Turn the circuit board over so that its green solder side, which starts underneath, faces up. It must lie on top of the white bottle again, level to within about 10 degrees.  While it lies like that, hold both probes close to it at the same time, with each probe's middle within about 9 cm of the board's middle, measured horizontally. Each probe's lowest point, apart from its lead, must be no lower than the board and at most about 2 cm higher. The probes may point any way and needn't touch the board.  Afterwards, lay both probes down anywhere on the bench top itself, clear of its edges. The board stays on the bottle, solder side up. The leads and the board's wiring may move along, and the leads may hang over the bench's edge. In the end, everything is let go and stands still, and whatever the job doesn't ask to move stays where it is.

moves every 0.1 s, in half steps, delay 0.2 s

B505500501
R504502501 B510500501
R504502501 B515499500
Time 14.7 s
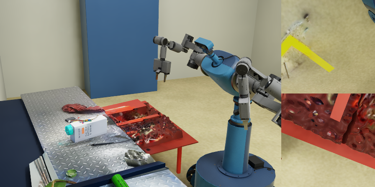C520 R533685836493600497423496564068 L629673613519598506530489595068

B518499500
B519499500
B519499500
B519499500
B518499500
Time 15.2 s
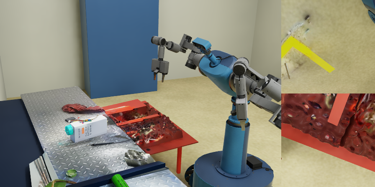C520 R529685834493600497423496564068 L626673611519598506530489595068

B518499500
B518499500
B519498500
B519498500
B519498500
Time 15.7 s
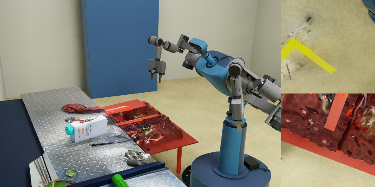C520 R523685832493600497423496564068 L619673609519598506530489595068

B519498500
B519498500
B519498500
B519499500
B519499500
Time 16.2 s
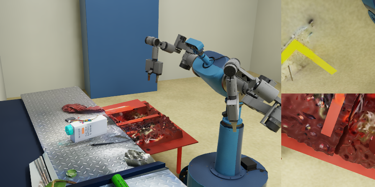C520 R517685830493600497423496564068 L613673607519598506530489595068

B519499500
B519499500
B519498500
B518498500
B518498500
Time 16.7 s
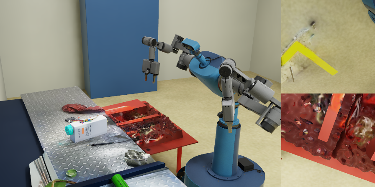C520 R511685828493600497423496564068 L608673605519598506530489595068

B518498500
B519498500
B519498500
B519499500
B519499500
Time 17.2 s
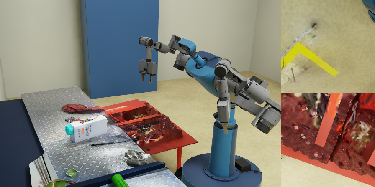C520 R506685826493600497423496564068 L602673603519598506530489595068

B519499500
B519499500
B519498500
B519498500
B519498500
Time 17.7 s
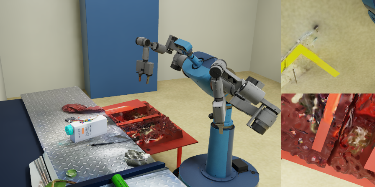C520 R500685824493600497423496564068 L596673601519598506530489595068

B519498500
B519498500
B518498500
B518499500
B518499500
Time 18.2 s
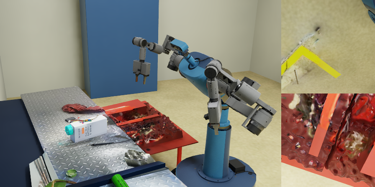C520 R494685822493600497423496564068 L590673599519598506530489595068

B519499500
B519499500
B519498500
B519498500
B519498500
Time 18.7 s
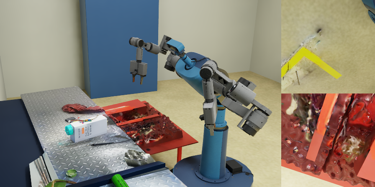C520 R488685820493600497423496564068 L584673597519598506530489595068

B519498500
B519498500
B519499500
B519499500
B519499500
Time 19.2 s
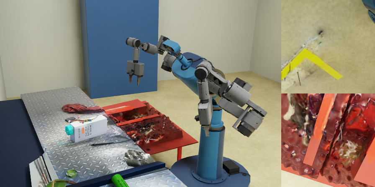C520 R483685818493600497423496564068 L579673595519598506530489595068

B519498500
B519498500
B518498500
B518498500
B518499500
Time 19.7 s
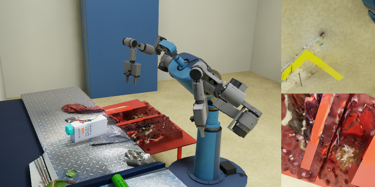C520 R476685816493600497423496564068 L573673593519598506530489595068

B519499500
B519499500
B519498500
B519498500
B519498500
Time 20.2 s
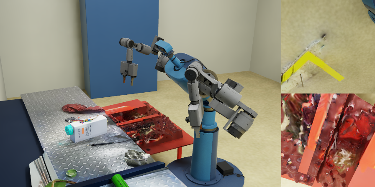C520 R471685814493600497423496564068 L567673591519598506530489595068

B519498500
B519499500
B519499500
B519499500
B519498500
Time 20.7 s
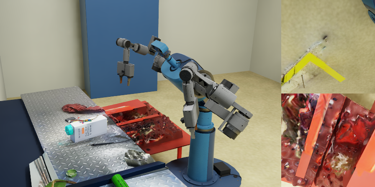C520 R465685812493600497423496564068 L561673589519598506530489595068

B519498500
B518498500
B518498500
B518498500
B519498500
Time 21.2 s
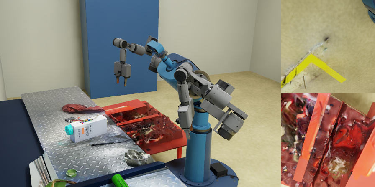C520 R459685810493600497423496564068 L555673587519598506530489595068

B519499500
B519499500
B519499500
B519499500
B519498500
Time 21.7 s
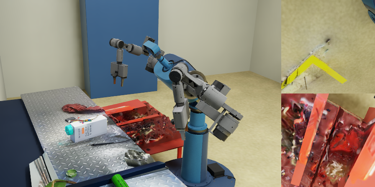C520 R454685808493600497423496564068 L550673586519598506530489595068

B519498500
B519498500
B519498500
B519498500
B519498500
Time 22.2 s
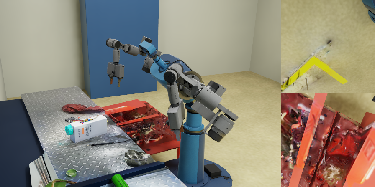C520 R448685806493600497423496564068 L544673583519598506530489595068

B519499500
B518499500
B518499500
B518499500
B519498500
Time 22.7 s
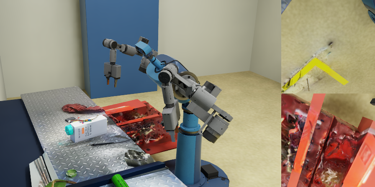C520 R441685804493600497423496564068 L538673581519598506530489595068

B519498500
B519498500
B519498500
B519498500
B519498500
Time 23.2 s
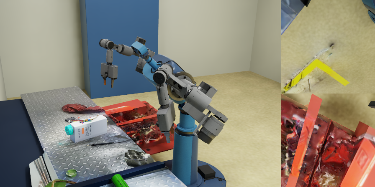C520 R436685802493600497423496564068 L532673580519598506530489595068

B519499500
B519499500
B519499500
B519499500
B519498500
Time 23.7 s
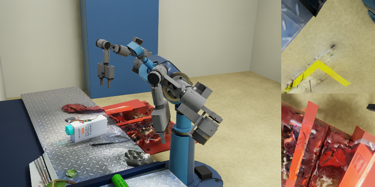C520 R430685800493600497423496564068 L526673577519598506530489595068

B518498500
B518498500
B518498500
B519498500
B519498500
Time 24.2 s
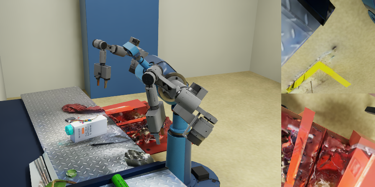C520 R424685798493600497423496564068 L520673575519598506530489595068

B519499500
B519499500
B519499500
B519499500
B519498500
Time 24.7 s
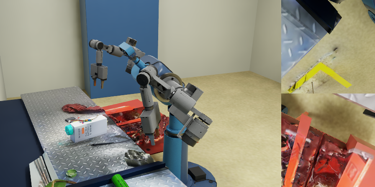C520 R418685796493600497423496564068 L514673573519598506530489595068

B519498500
B519498500
B519498500
B519498500
B519498500
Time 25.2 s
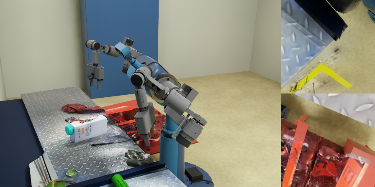C520 R412685794493600497423496564068 L509673571519598506530489595068

B518499500
B518499500
B518499500
B519499500
B519498500
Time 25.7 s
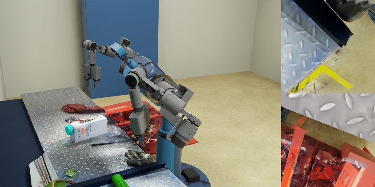C520 R407685792493600497423496564068 L503673570519598506530489595068

B519498500
B519498500
B514498500
B509499500
hold
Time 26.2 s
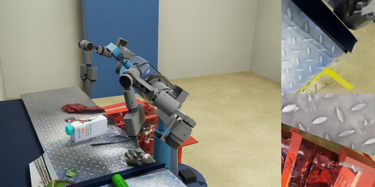C520 R401685790493600497423496564068 L497673567519598506530489595068

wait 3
L497500501
L487496501498496499500
L471490504497494501500
L456486509495492502500
L444484513495490502500
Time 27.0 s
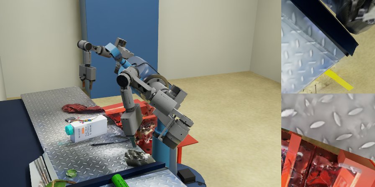C520 R399685790493600497423496564068 L493672567519598505528490595068

L431482519495488502500
L422482526492486504500
L411482537492486504500
L405484550493484506500
L401488563493484506500
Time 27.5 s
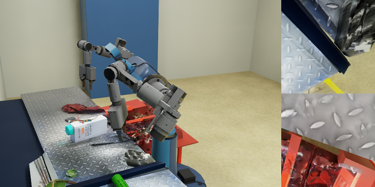C520 R399685790493600497423496564068 L476667572515599502516496599068

L399492575493482506500
L399498588493482506500
L403506598496484505500
L410512609496484505500
L418516617496484505500
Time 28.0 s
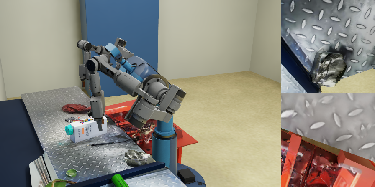C520 R399685790493600497423496564068 L452665589510599499499501600068

L430522619498486506500
L441526623500486506500
L449530624500486506500
L460532618500488504500
L473532612500490504500
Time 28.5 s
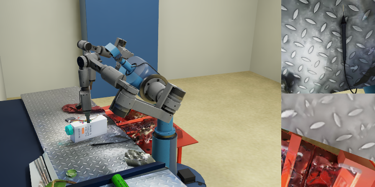C520 R399685790493600497423496564068 L429670622504600498481503598068

L481530602501490503500
L487528587501492503500
L494524568501494503500
L497518552502496501500
L500510530
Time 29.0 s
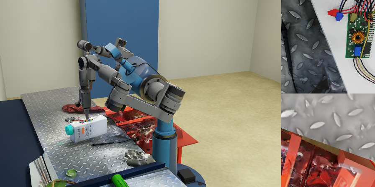C520 R399685790493600497423496564068 L423677648501600499471501596068

L500504511
hold
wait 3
L507512505
L520540514499498502500
L533558519
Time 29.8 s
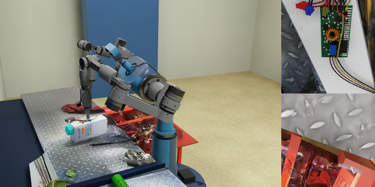C520 R399685790493600497423496564068 L423680654501600500470500595068

L530546516
L513520505
L511522504
L503506503
L511522506
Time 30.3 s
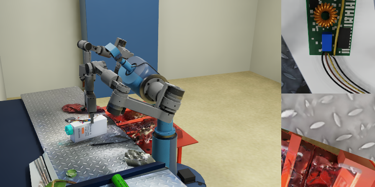C520 R399685790493600497423496564068 L427687656499600500468500595068

L502506501
L511520506
L503506503
L509518505
L502506501
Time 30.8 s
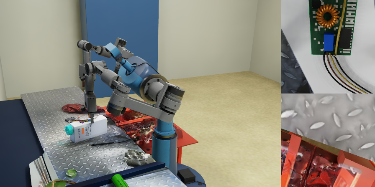C520 R399685790492600497423496564068 L428687656499600500468500595068

L508520507
L501508503
L510522508
L502506501
L508520507
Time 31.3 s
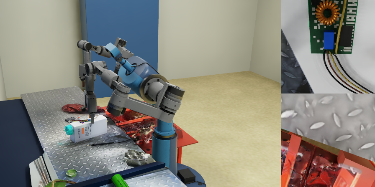C520 R399685790492600497423496564068 L428687656499600500468500595068

L505510504
L503510503
L512522509
L504506501
L510522508
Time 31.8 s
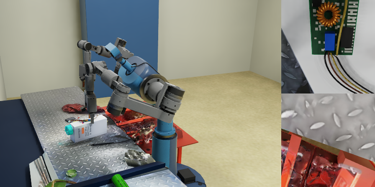C520 R399685789492600497423496564068 L427687656499600500468500595068

L503508503
L508520507
L500506500
L510520508
L502506501
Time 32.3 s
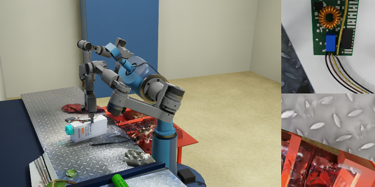C520 R399685789492600497423496564068 L428687656499600500468500595068

L511524511
L503506503
L509520510
L501508503
L507520509
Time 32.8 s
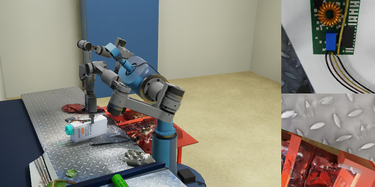C520 R399685789492600497423496564068 L428687656499600500468500595068

L506510507
L504512506
L512522513
L503506503
L511520511
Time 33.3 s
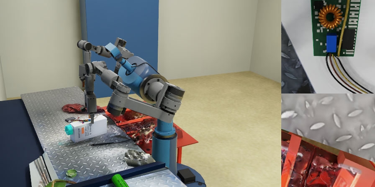C520 R399685789492600497423496564068 L428687656499600500468500595068

L503506503
L511520511
L503508503
L509520510
L503506503
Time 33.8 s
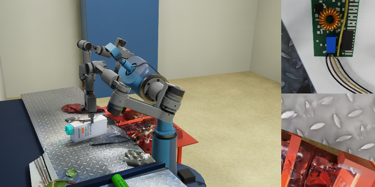C520 R399685789492600497423496564068 L428687656499600499468500595068

L509520510
L501506503
L509520510
L501506503
L509522510
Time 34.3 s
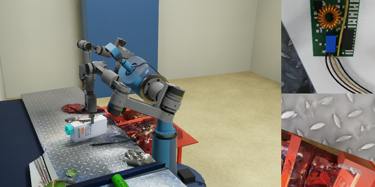C520 R399685789492600497423496564068 L428687656499600499468500595068

L505510504
L509520510
L501506503
L511524511
L505510504
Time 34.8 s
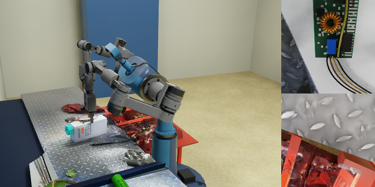C520 R399685789492600497423496564068 L427687656499600500467500595068

L511522511
L503506503
L511524511
L500506504
L509520510
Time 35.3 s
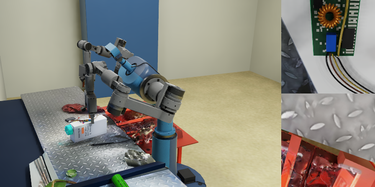C520 R399685789492600497423496564068 L428687656499600500468500595068

L501506503
L507520509
L503506503
L507520509
L499506502
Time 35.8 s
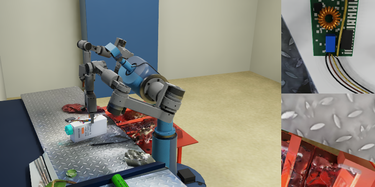C520 R399685789492600497423496564068 L428687656499600500468500595068

L505518508
L503506503
L507522509
L500506504
L505520508
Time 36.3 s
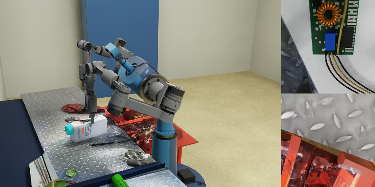C520 R399685789492600497423496564068 L428687656500600500468500595068

L503510503
L505522508
L500506500
L506520507
L501506503
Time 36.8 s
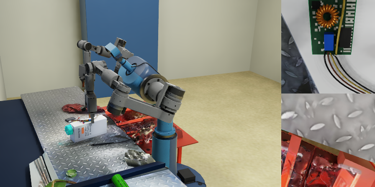C520 R399685789492600497423496564068 L428687656500600500468500595068

L505522508
L501506503
L505520508
L501508503
L504518506
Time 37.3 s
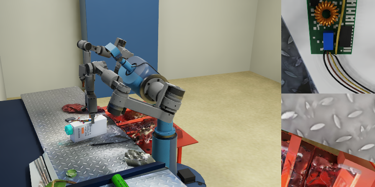C520 R399685789492600497423496564068 L428687656500600500468500595068

L501506503
L503520508
L499506502
L503518508
L499506502
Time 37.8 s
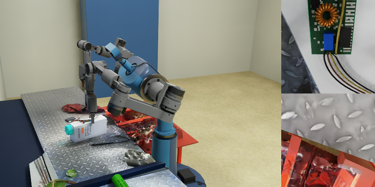C520 R399685789492600497423496564068 L428687656500600500468500595068

L503520508
L501498503
L500500500500500500500 B500500500
L500500500
L501504503
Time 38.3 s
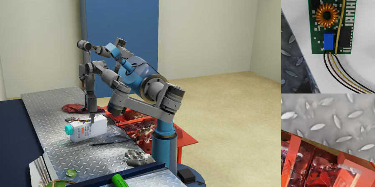C520 R399685789492600497423496564068 L428687656500600500468500595068

L501504503
hold
hold
L500494500
L500484500
L500490500
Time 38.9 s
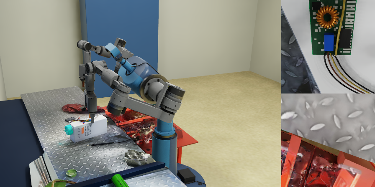C520 R399685789493600497423496564068 L428687656499600500467500594068

hold
hold
hold
L501502503498502499472
L503504503498504499472
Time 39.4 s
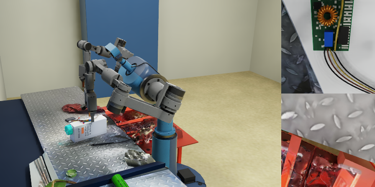C520 R399685789493600497423496564068 L428685656499600500467500594068

L501504503500502500491
L501504503
L501504503499502497500
L501504503
L501506503
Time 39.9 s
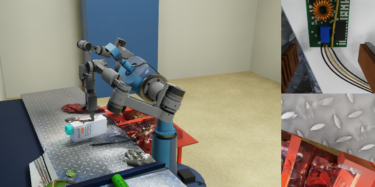C520 R399685789493600497423496564068 L429685657500600499469500595042

L500506500
L500506500
L500506500
L499506502
L499506502
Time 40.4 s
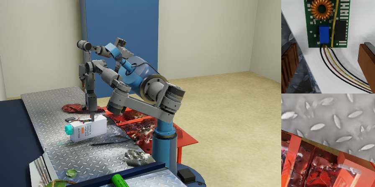C520 R399685789493600497423496564068 L429686657501600499469501595042

L500506500
L500506500
hold
L500504500
L500506500
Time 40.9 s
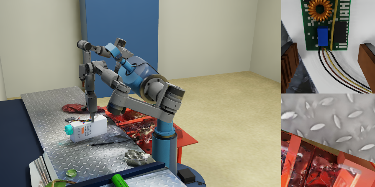C520 R399685789493600497423496564068 L429687657501600499470501595042

L500500500
L500500500
L500500500
L502500501
hold
R500502500495508490474 L498502499500500500460
R503502499492516482474 L496502499500500500460
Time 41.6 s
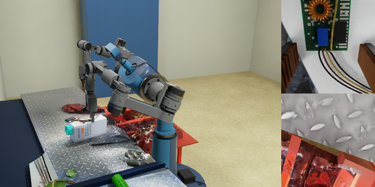C520 R399685789492600497423496564068 L429687657501600499469501595042

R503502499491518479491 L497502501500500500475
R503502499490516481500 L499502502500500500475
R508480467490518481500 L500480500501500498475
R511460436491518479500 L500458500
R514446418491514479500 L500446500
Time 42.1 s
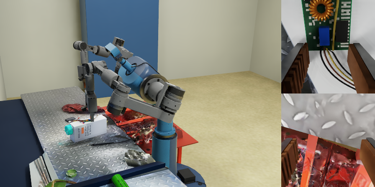C520 R399685789505599490432511572043 L429687657501600500469501595027

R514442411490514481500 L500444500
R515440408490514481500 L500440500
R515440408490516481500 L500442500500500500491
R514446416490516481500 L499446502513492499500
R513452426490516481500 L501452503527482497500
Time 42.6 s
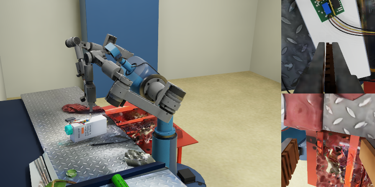C520 R404669766523595477452532582043 L428672657501600500469501595000

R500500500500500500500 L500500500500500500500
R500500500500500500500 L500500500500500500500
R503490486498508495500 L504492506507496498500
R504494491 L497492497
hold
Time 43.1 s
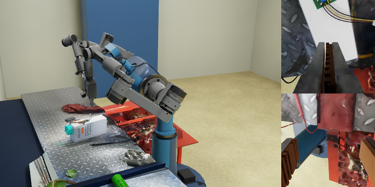C520 R405663756529591471462539584043 L429666658502600509464493593000

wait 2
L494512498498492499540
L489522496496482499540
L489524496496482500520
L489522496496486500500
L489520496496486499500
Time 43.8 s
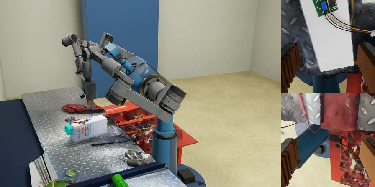C520 R406662756529591470462540584043 L427667657501600508456493590041

L491518496496486499500
L493516497498488499500
L493516497498490499500
L493514495497492501500
L494512498497492501500
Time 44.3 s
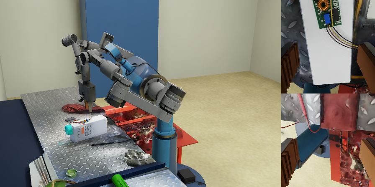C520 R406662756529591470462540584043 L425672656501600505445496583041

L496510499498494499500
L496510499498494499500
L494510498498494499500
L494508498498494499500
L496508499
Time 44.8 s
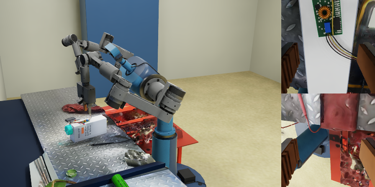C520 R406662756529591470462540584043 L423675655500600503440498580041

L498508499498496499500
L498506499498494499500
L496506499
L496506499500498500500
L498506499500496500500
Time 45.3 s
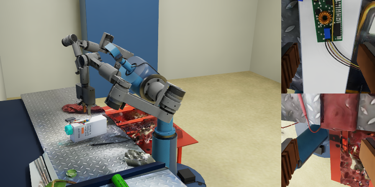C520 R406662756529591470462540584043 L422676655501600502436499577041

L498504499
L498504499500498500500
L498506499498496499500
L498506499
L498504499500498500500
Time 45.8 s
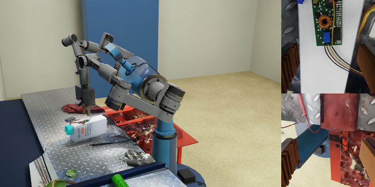C520 R406662756529591470462540584043 L422677655501600501434499575041

L499504497500496500500
L496506499
L496506499498496499500
L498504499
hold
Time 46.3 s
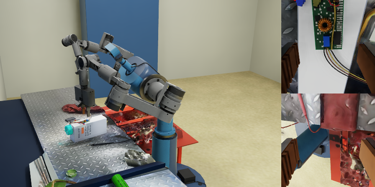C520 R406662756529591470462540584043 L421678654501600501431500573041

hold
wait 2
L505514504
L516540515
L519544518
L509522510
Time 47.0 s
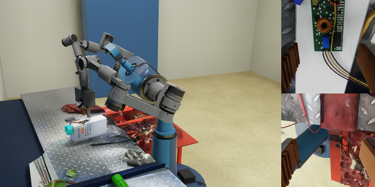C520 R406662756529591470462540584043 L422681655501600500431501572041

L501506503
hold
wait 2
L500502500500498500500
L500504500
L500506500
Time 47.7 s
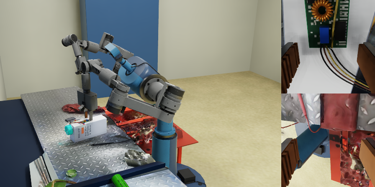C520 R406662756529591470462540584043 L424686657501600500431501572041

L501506498
L499506497
L498504499
L500504500
L500506500501498503500
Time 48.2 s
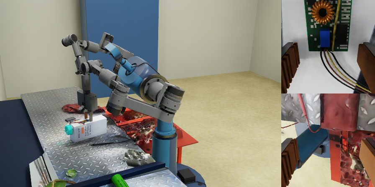C520 R406662756529591470462540584043 L424687657501600500431501572041

L499506497
L499504497
L500506500
L500500500
L500500500
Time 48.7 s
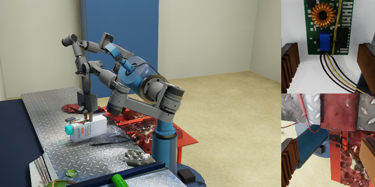C520 R406662756529591470462540584043 L424687657500600500430500571041

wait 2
L500502500500500500460
L500502500500500500460
L500502500500500500474
L500502500500500500474
L500502500500500500474
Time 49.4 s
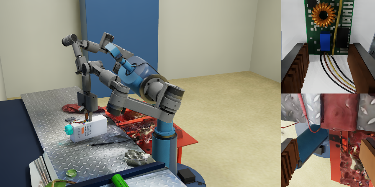C520 R406662756529591470462540584043 L424687657500600500430500571027

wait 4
L500482500
L500460500
L500446500
L502442501
L502440501
L500440500
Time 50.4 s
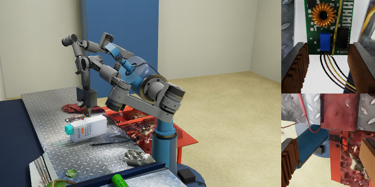C520 R406662756529591470462540584043 L423680656499600500429499571027

L499446502515494501490
L500452504529486502490
L500466496533484502490
L504482491533486502490
L504486489533486504490
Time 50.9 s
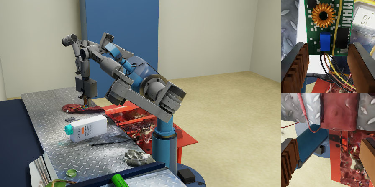C520 R406662756529591470462540584043 L423665657498599513426489566027

L504486489533484504490
L504486491535484504490
L502486490535484504490
L502486488533484502490
L504488491533486502490
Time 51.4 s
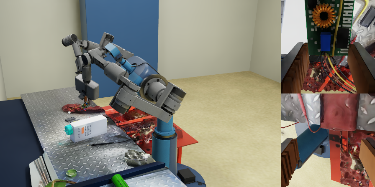C520 R406662756529591470462540584043 L424661655491591540419470551027

L503488493533486504490
L502488490533484504490
L504488491533484502490
L503490493533484502490
L501490492535484504490
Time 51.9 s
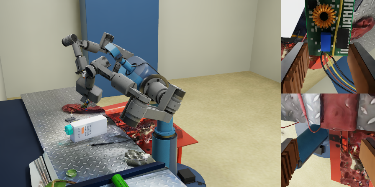C520 R406662756529591470462540584043 L425657653480573566415454525027

L501490492535484504490
L501490492533484502490
L501492492533486502490
L500492494533486502490
L500494494533484502490
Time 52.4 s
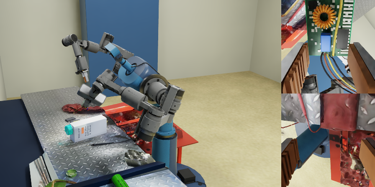C520 R406662756529591470462540584043 L426654652468548581415448497027

L500496496533484502490
L500496496533484502490
L501498496519490501490
L499500497504496500490
hold
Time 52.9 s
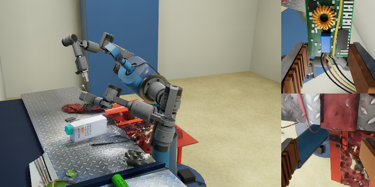C520 R406662756529591470462540584043 L426652651456523587418449472027

hold
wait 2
R500502496
R500504478496502499500
R499508457493504497500
R501510436489506494500
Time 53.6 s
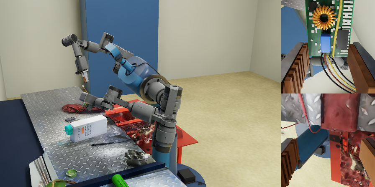C520 R405662754529591470462540584043 L426652651455521587419451470027

R505512419486508492500
R511512402483510489500
R516510389480512486500
R520508379478514483500
R524504372476518478500
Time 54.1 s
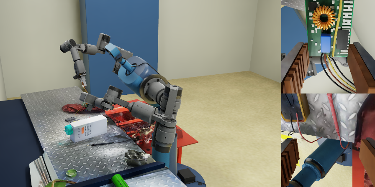C520 R406665734532584455473553580042 L426652651455521587419451470027

R530500368476520474500
R535496368477522470500
R535490372478522466500
R534486376478524462500
R531484383479526458500
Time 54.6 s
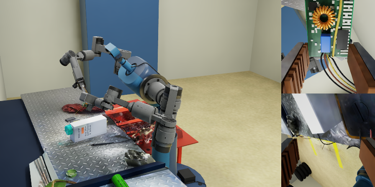C520 R413664699538563432502573569042 L426652651455521587419451470027

R529484394482526457500
R524484402484526458500
R517486415488526457500
R514488424490526458500
R509492435493524461500
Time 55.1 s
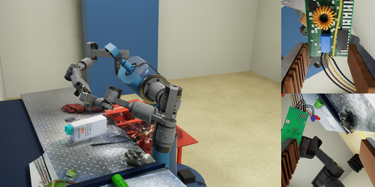C520 R419659670537534414547574549042 L426652651455521587419451470027

R508496445494520464500
R504498456494516470500
R502500467497514475500
R500502477499510480500
R500502487500506489500
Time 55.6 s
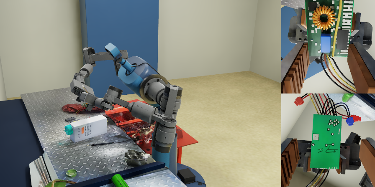C520 R421658655527518406576556533042 L426652651455521587419451470027

hold
hold
hold
hold
hold
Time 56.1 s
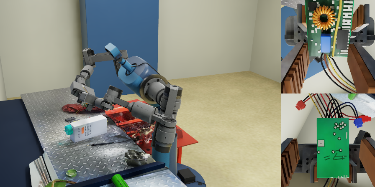C520 R421658653525516404581550529042 L426652651455521587419451470027

R504502489
R513508471
R515508467499500502500
R511504483
R503502497
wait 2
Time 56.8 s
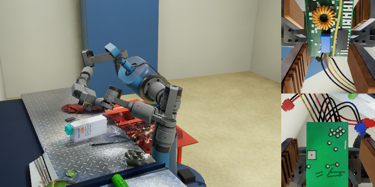C520 R423659648525516404581551529042 L426652651455521587419451470027

hold
R498500499500500500460
R498500499500500500460
R500500500500500500474
R500500500500500500474
R500500500500500500474
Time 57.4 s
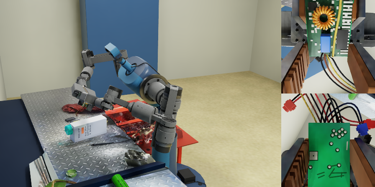C520 R423659648525516404581551529027 L426652651455521587418451470027

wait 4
L501502498500500500518
L500500500500500500518
R500490500 L506488485500500500509
R500478500 L512478468
R500476500505492515490 L514476463487510501500
R500476500513484528490 L514478463473518505500
R500476500513482533490 L513478464467520507500
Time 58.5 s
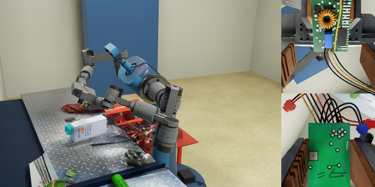C520 R423657648524515404581551529027 L427650648455522587418450470045

R503476499513482535490 L515478467467522507500
R503478499513484533490 L514478469467520507500
R502478501513482533490 L513480471467520507500
R502480501515482533490 L511482472467522507500
R502482501515482533490 L511482472468522505500
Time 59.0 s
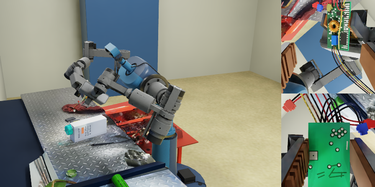C520 R423650648532537413556567549027 L431643637470546584419442503045

R502482501514482531490 L512484474468520505500
R503482499514482531490 L511486476467520507500
R503486499513482533490 L510486478466520506500
R502488501513482533490 L510488480466520506500
R502490501513482533490 L506490483467522507500
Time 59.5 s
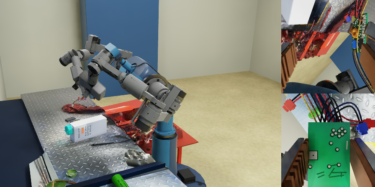C520 R423645648531558425525572565027 L434639630482568571426443537045

R503492499514484531490 L505494487468522505500
R503496499508490518490 L502498494482512502500
hold
hold
hold
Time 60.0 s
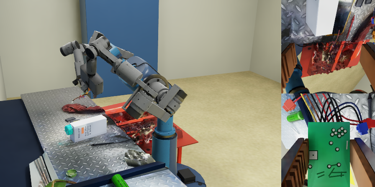C520 R424643648525572435499568574027 L436637627489583555437452560045

R502508501503498503490
R505532504508494514490
R511564506514488525490
R511586511519480535490
R508598514522476543490
R502600518525472548490
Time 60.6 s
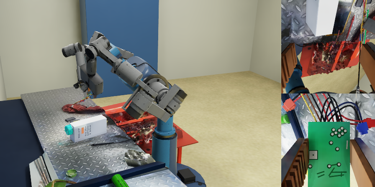C520 R424652649518579442486561578027 L436637627489583555437452560045

R496592518523470551490
R494582517523470553490
R491566514522470551490
R488550508519472546490
R490536503516478538490
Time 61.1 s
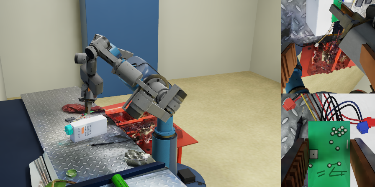C520 R423676653490592462444526579027 L436637627489583555437452560045

R493522502511482528490
R496510500504488517490
R498504499502496507490
hold
hold
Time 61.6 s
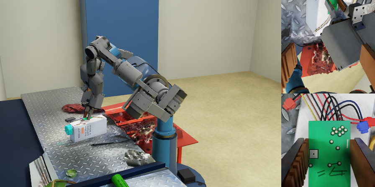C520 R421683654471590468428501569027 L436637627489583555437452560045

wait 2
R500502500
R500504500
R500506500
R500506500
R500504500
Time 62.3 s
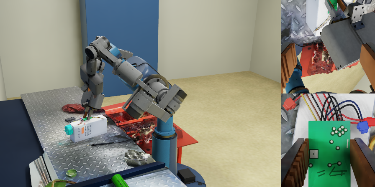C520 R421684654471590469428501569027 L436637627489583555437452560045

R500504500
R500506500
R500504500
R500504500
R503506499
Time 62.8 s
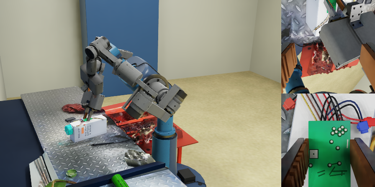C520 R421685654471590469428500569027 L436637627489583555437452560045

R500500500
R500500500
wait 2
R500502500500500500518
R500500500500500500518
R501500498500500500509
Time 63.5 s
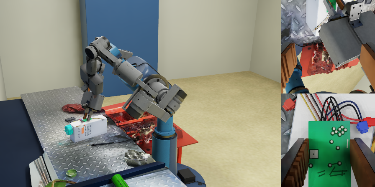C520 R421685654470590469428501569031 L436637627489583555437452560045

hold
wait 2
R503482503
R506464507
R508458507
R505458508
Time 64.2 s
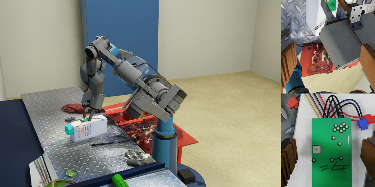C520 R422683654471590469428500569044 L436637627489583555437452560045

R502476505
R500494500
hold
hold
hold
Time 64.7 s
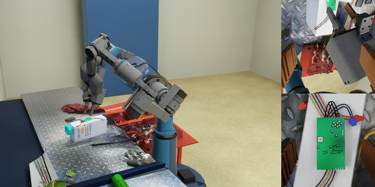C520 R423677656470590469428500569044 L436637627489583555437452560045

hold
R497502507
R489508528501504496500
R477514555505508491500
R470522581508510490500
R468530601509514488500
R470538619509514486500
R477542630510514485500
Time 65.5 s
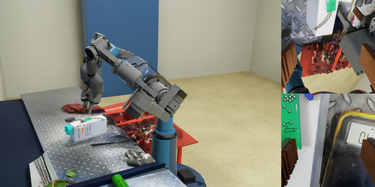C520 R419681669474593474432501573044 L436637627489583555437452560045

R486542634512516485500
R498542632511516487500
R507538618509514488500
R510532604509512488500
R511524579507508492500
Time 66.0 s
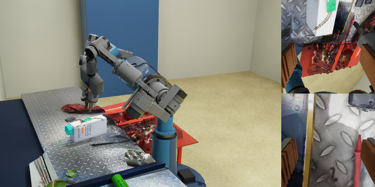C520 R416692703484598487442501582044 L436637627489583555437452560045

R508516546504506495500
R503506516
hold
hold
hold
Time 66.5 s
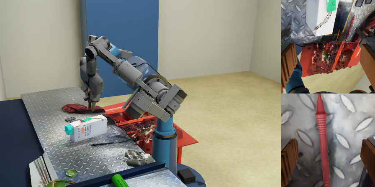C520 R417696717488599492447501585044 L436637627489583555437452560045

hold
R511532506502496501500
R537586516502488501500
R549592516500488500500
R529544509498494499500
R507510503
hold
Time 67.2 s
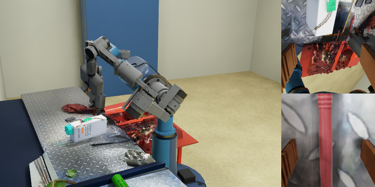C520 R424710720488599492442500581044 L436637627489583555437452560045

hold
hold
L500512500496500500500
L499550497484502498500
L498594493472506496500
L501628492462512494500
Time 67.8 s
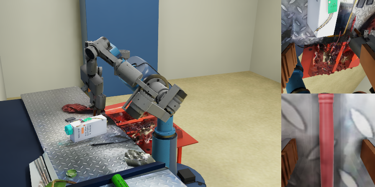C520 R424710720488599492442500581044 L436638627489584554437452561045

L505642491456518496500
L514646492454524502500
L518638498455530507500
L519622505460534509500
L518600513469534510500
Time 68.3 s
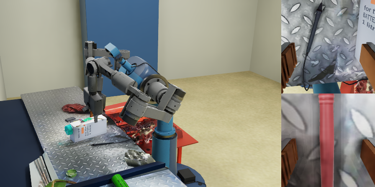C520 R424710720488599492442500581044 L437675624495598518448482583045

L518576522477532511500
L515554523483526511500
L510530514491516507500
L504510506497506501500
hold
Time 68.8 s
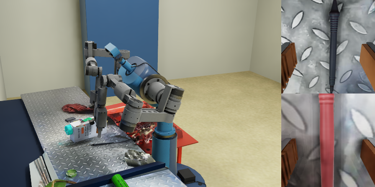C520 R424710720488599492442500581044 L441695627488599497472500596045

hold
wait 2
L504520501
L513560505
L523584513
L522566515
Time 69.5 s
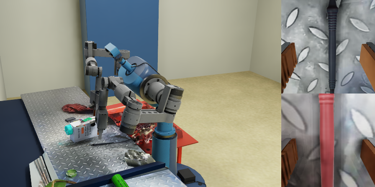C520 R424710720488599492442500581044 L443700629487599496475501597045

L512528509
L503506503
L500500500
hold
hold
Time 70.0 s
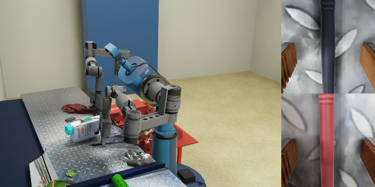C520 R424710720488599492442500581044 L446711631488599496474501597045

R500500500500500500460 L500500500500498500460
R500500500500500500460 L500500500500498500460
R500500500500500500482 L500500500500500500481
R500500500500500500492 L500500500500500500492
R500500500500500500493 L500500500500500500493
R500500500500500500493 L500500500500500500493
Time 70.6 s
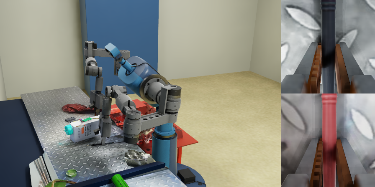C520 R424710720488599492442500581008 L446711631488599496474501596009

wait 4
R500490500 L500490500
R500478500 L500480500
R500462500 L500464500
R498452499 L498452499
R500446494496498492493 L499444502510504497493
R502442490493496485493 L499440504517508496493
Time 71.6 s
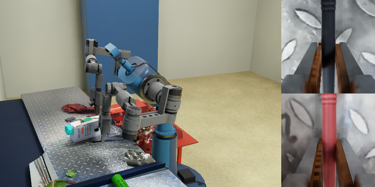C520 R425705720489599491441501581008 L446705631487599496473501596009

R504440465491496479493 L495440507520510493493
R507438441489494477493 L495438513524512492493
R511440425489494477493 L493440523524512492493
R514438411489494477493 L489438530525510490493
R514440411490494475493 L487442540525512490493
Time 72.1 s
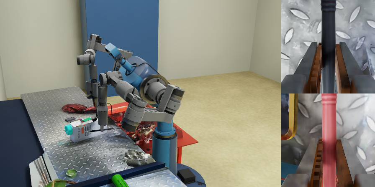C520 R426689711506599484439516578008 L445690633494599514483485597009

R516440412490494475493 L482440547524512492493
R515448420489494477493 L484446549523512489493
R513454430491492478493 L484454548523512489493
R508472450493494480493 L489472534520510493493
R508488467494496483493 L493488523517508494493
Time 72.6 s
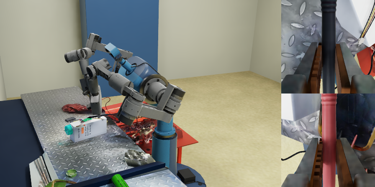C520 R428673688528593475440538571008 L441674645505593537492464593009

R505494474495498485493 L496494518515508495493
R506504479497498490493 L498502510508504496493
R504512482 L501512503505502498493
R504514484497498497493 L500514500
R503512486 L500512500503502497493
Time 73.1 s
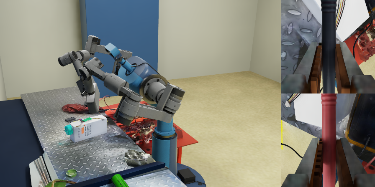C520 R430671680541587472443548567008 L439672650512587547496453588009

R502510488500500496493 L500510500
R502510490 L502510501503502499493
R501508492 L500508500
R503508493499498497493 L500508500
R501508492 L500506500503500499493
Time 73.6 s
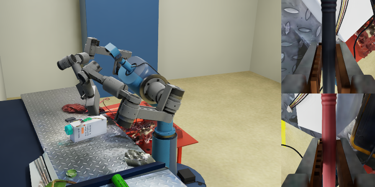C520 R430674677543586472444550566008 L440675650515586549497450587009

R501506492 L500506500
R503506493499500497493 L500506500503502499493
R502506494 L500506500
R500506494 L500506500
R500504494
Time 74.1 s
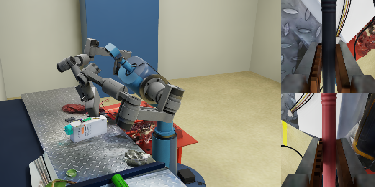C520 R431676675545585471444552565008 L440676650516585551498449586009

R502504494 L500502500
R501504496499500497493 L500504500502500501493
R501502496
R501502496 L500504500
R500504496 L500504500503502499493
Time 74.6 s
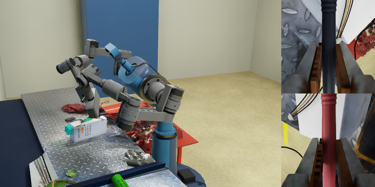C520 R431677674546584471445553565008 L440677650516584552498448585009

R500504496
R501502496 L500502500
R501502496 L500504500
R501504498499500497493
R501504498 L500504500
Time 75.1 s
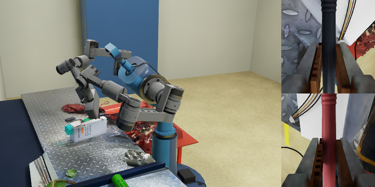C520 R431678673546584471445553565008 L440678650516584552498447585009

R500502496
R500502496 L500502500
hold
hold
hold
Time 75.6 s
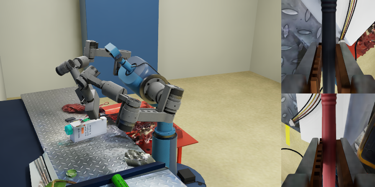C520 R431679672547583470446554565008 L440679650517583553498447585009

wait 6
R496494509507508511493 L503496493488494504493
R495488519515518523493 L504490484473486509493
R488478532515522527493 L507478475467484513493
R484470543515520527493 L511470466469484514493
R482466547517520528493 L510466461467484513493
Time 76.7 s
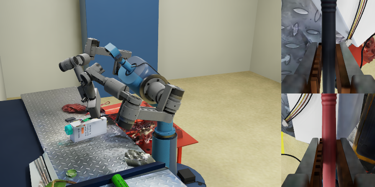C520 R431678674539588472447546571008 L441679649512588545495455589009

R484466548517522528493 L510466463467484513493
R489474536515522529493 L507474471467484513493
R490482526515522529493 L506484479467484513493
R495490513509510516493 L504492491482492508493
R499496502
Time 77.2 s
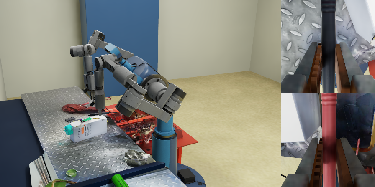C520 R427670685507598482457519588008 L443671639494599514481485597009

hold
hold
R495508507502502501493
R485528522504504501493
R474554541507506505493
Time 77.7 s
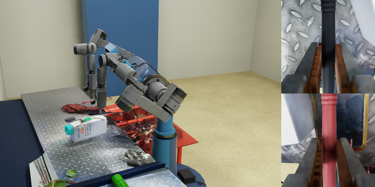C520 R427669686502599485458515590008 L443670638492599508480490597009

R466574558508508507493
R465588570508510507493
R469596578507510509493
R476596581507508511493
R486590578505506510493
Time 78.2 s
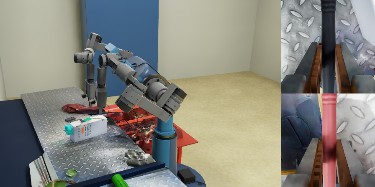C520 R419687701495600492464505593008 L443670638492599508480490597009

R497578571502506507493
R503564561500506506493
R505546544
R505526527
R500510511
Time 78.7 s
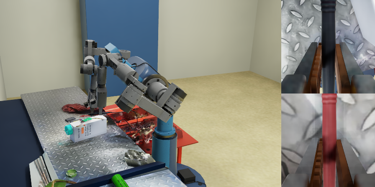C520 R417707718487599495469500595008 L443670638492599508480490597009

hold
hold
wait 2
L498510495498498499493
L493538485494496498493
L493572474492494499493
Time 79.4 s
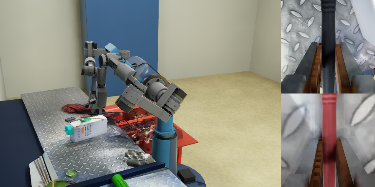C520 R418710721487599496469500595008 L443670638491599508480490597009

L495600468489494500493
L499612470489494502493
L508614478490496503493
L515604489492498504493
L517586500496500505493
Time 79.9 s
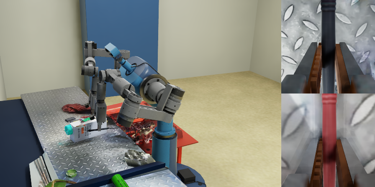C520 R418710721487599496469500595008 L442693631491600498475499597009

L517564506
L513538505
L506514502
hold
hold
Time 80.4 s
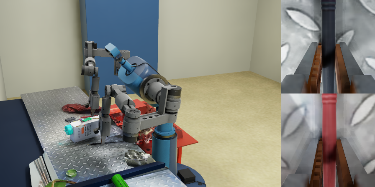C520 R418710721487599496469500595008 L446710631488599496474501597009

hold
hold
R500498500499500502529 L500500500501500503529
R500498500499500502529 L500500500501500503529
R500500500500500500511 L500500500500500500511
hold
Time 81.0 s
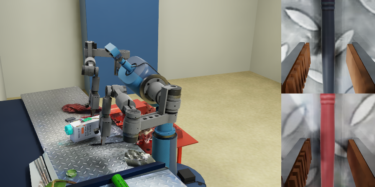C520 R418710721486599495469500595031 L446710631488599496474501597031

hold
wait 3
R494460498 L493460497
R487420495 L484420496
R481404493 L481404495
R481404493 L482404496
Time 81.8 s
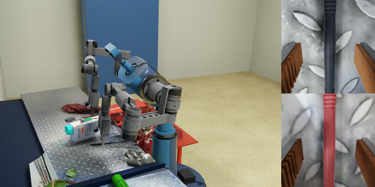C520 R417705721487599495469501595037 L445705630488599496474500596037

R489446496 L490446498
R496486499 L498486499
hold
hold
hold
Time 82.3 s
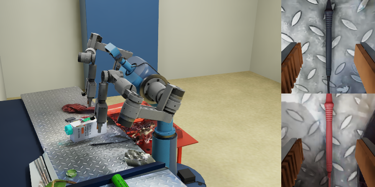C520 R414690720486599494470501595037 L441690630487599496473500596037

hold
hold
hold
hold
hold
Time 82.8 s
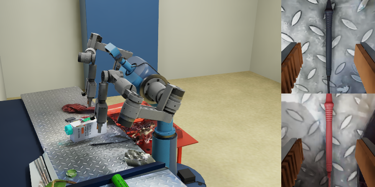C520 R414690720486599494470501595037 L442690630487599496473500596037

hold
hold
hold
hold
hold
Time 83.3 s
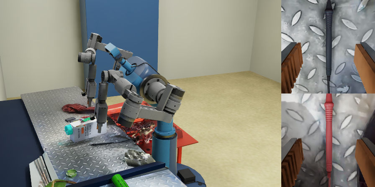C520 R414690720486599494470501595037 L442690630487599496473500596037

done
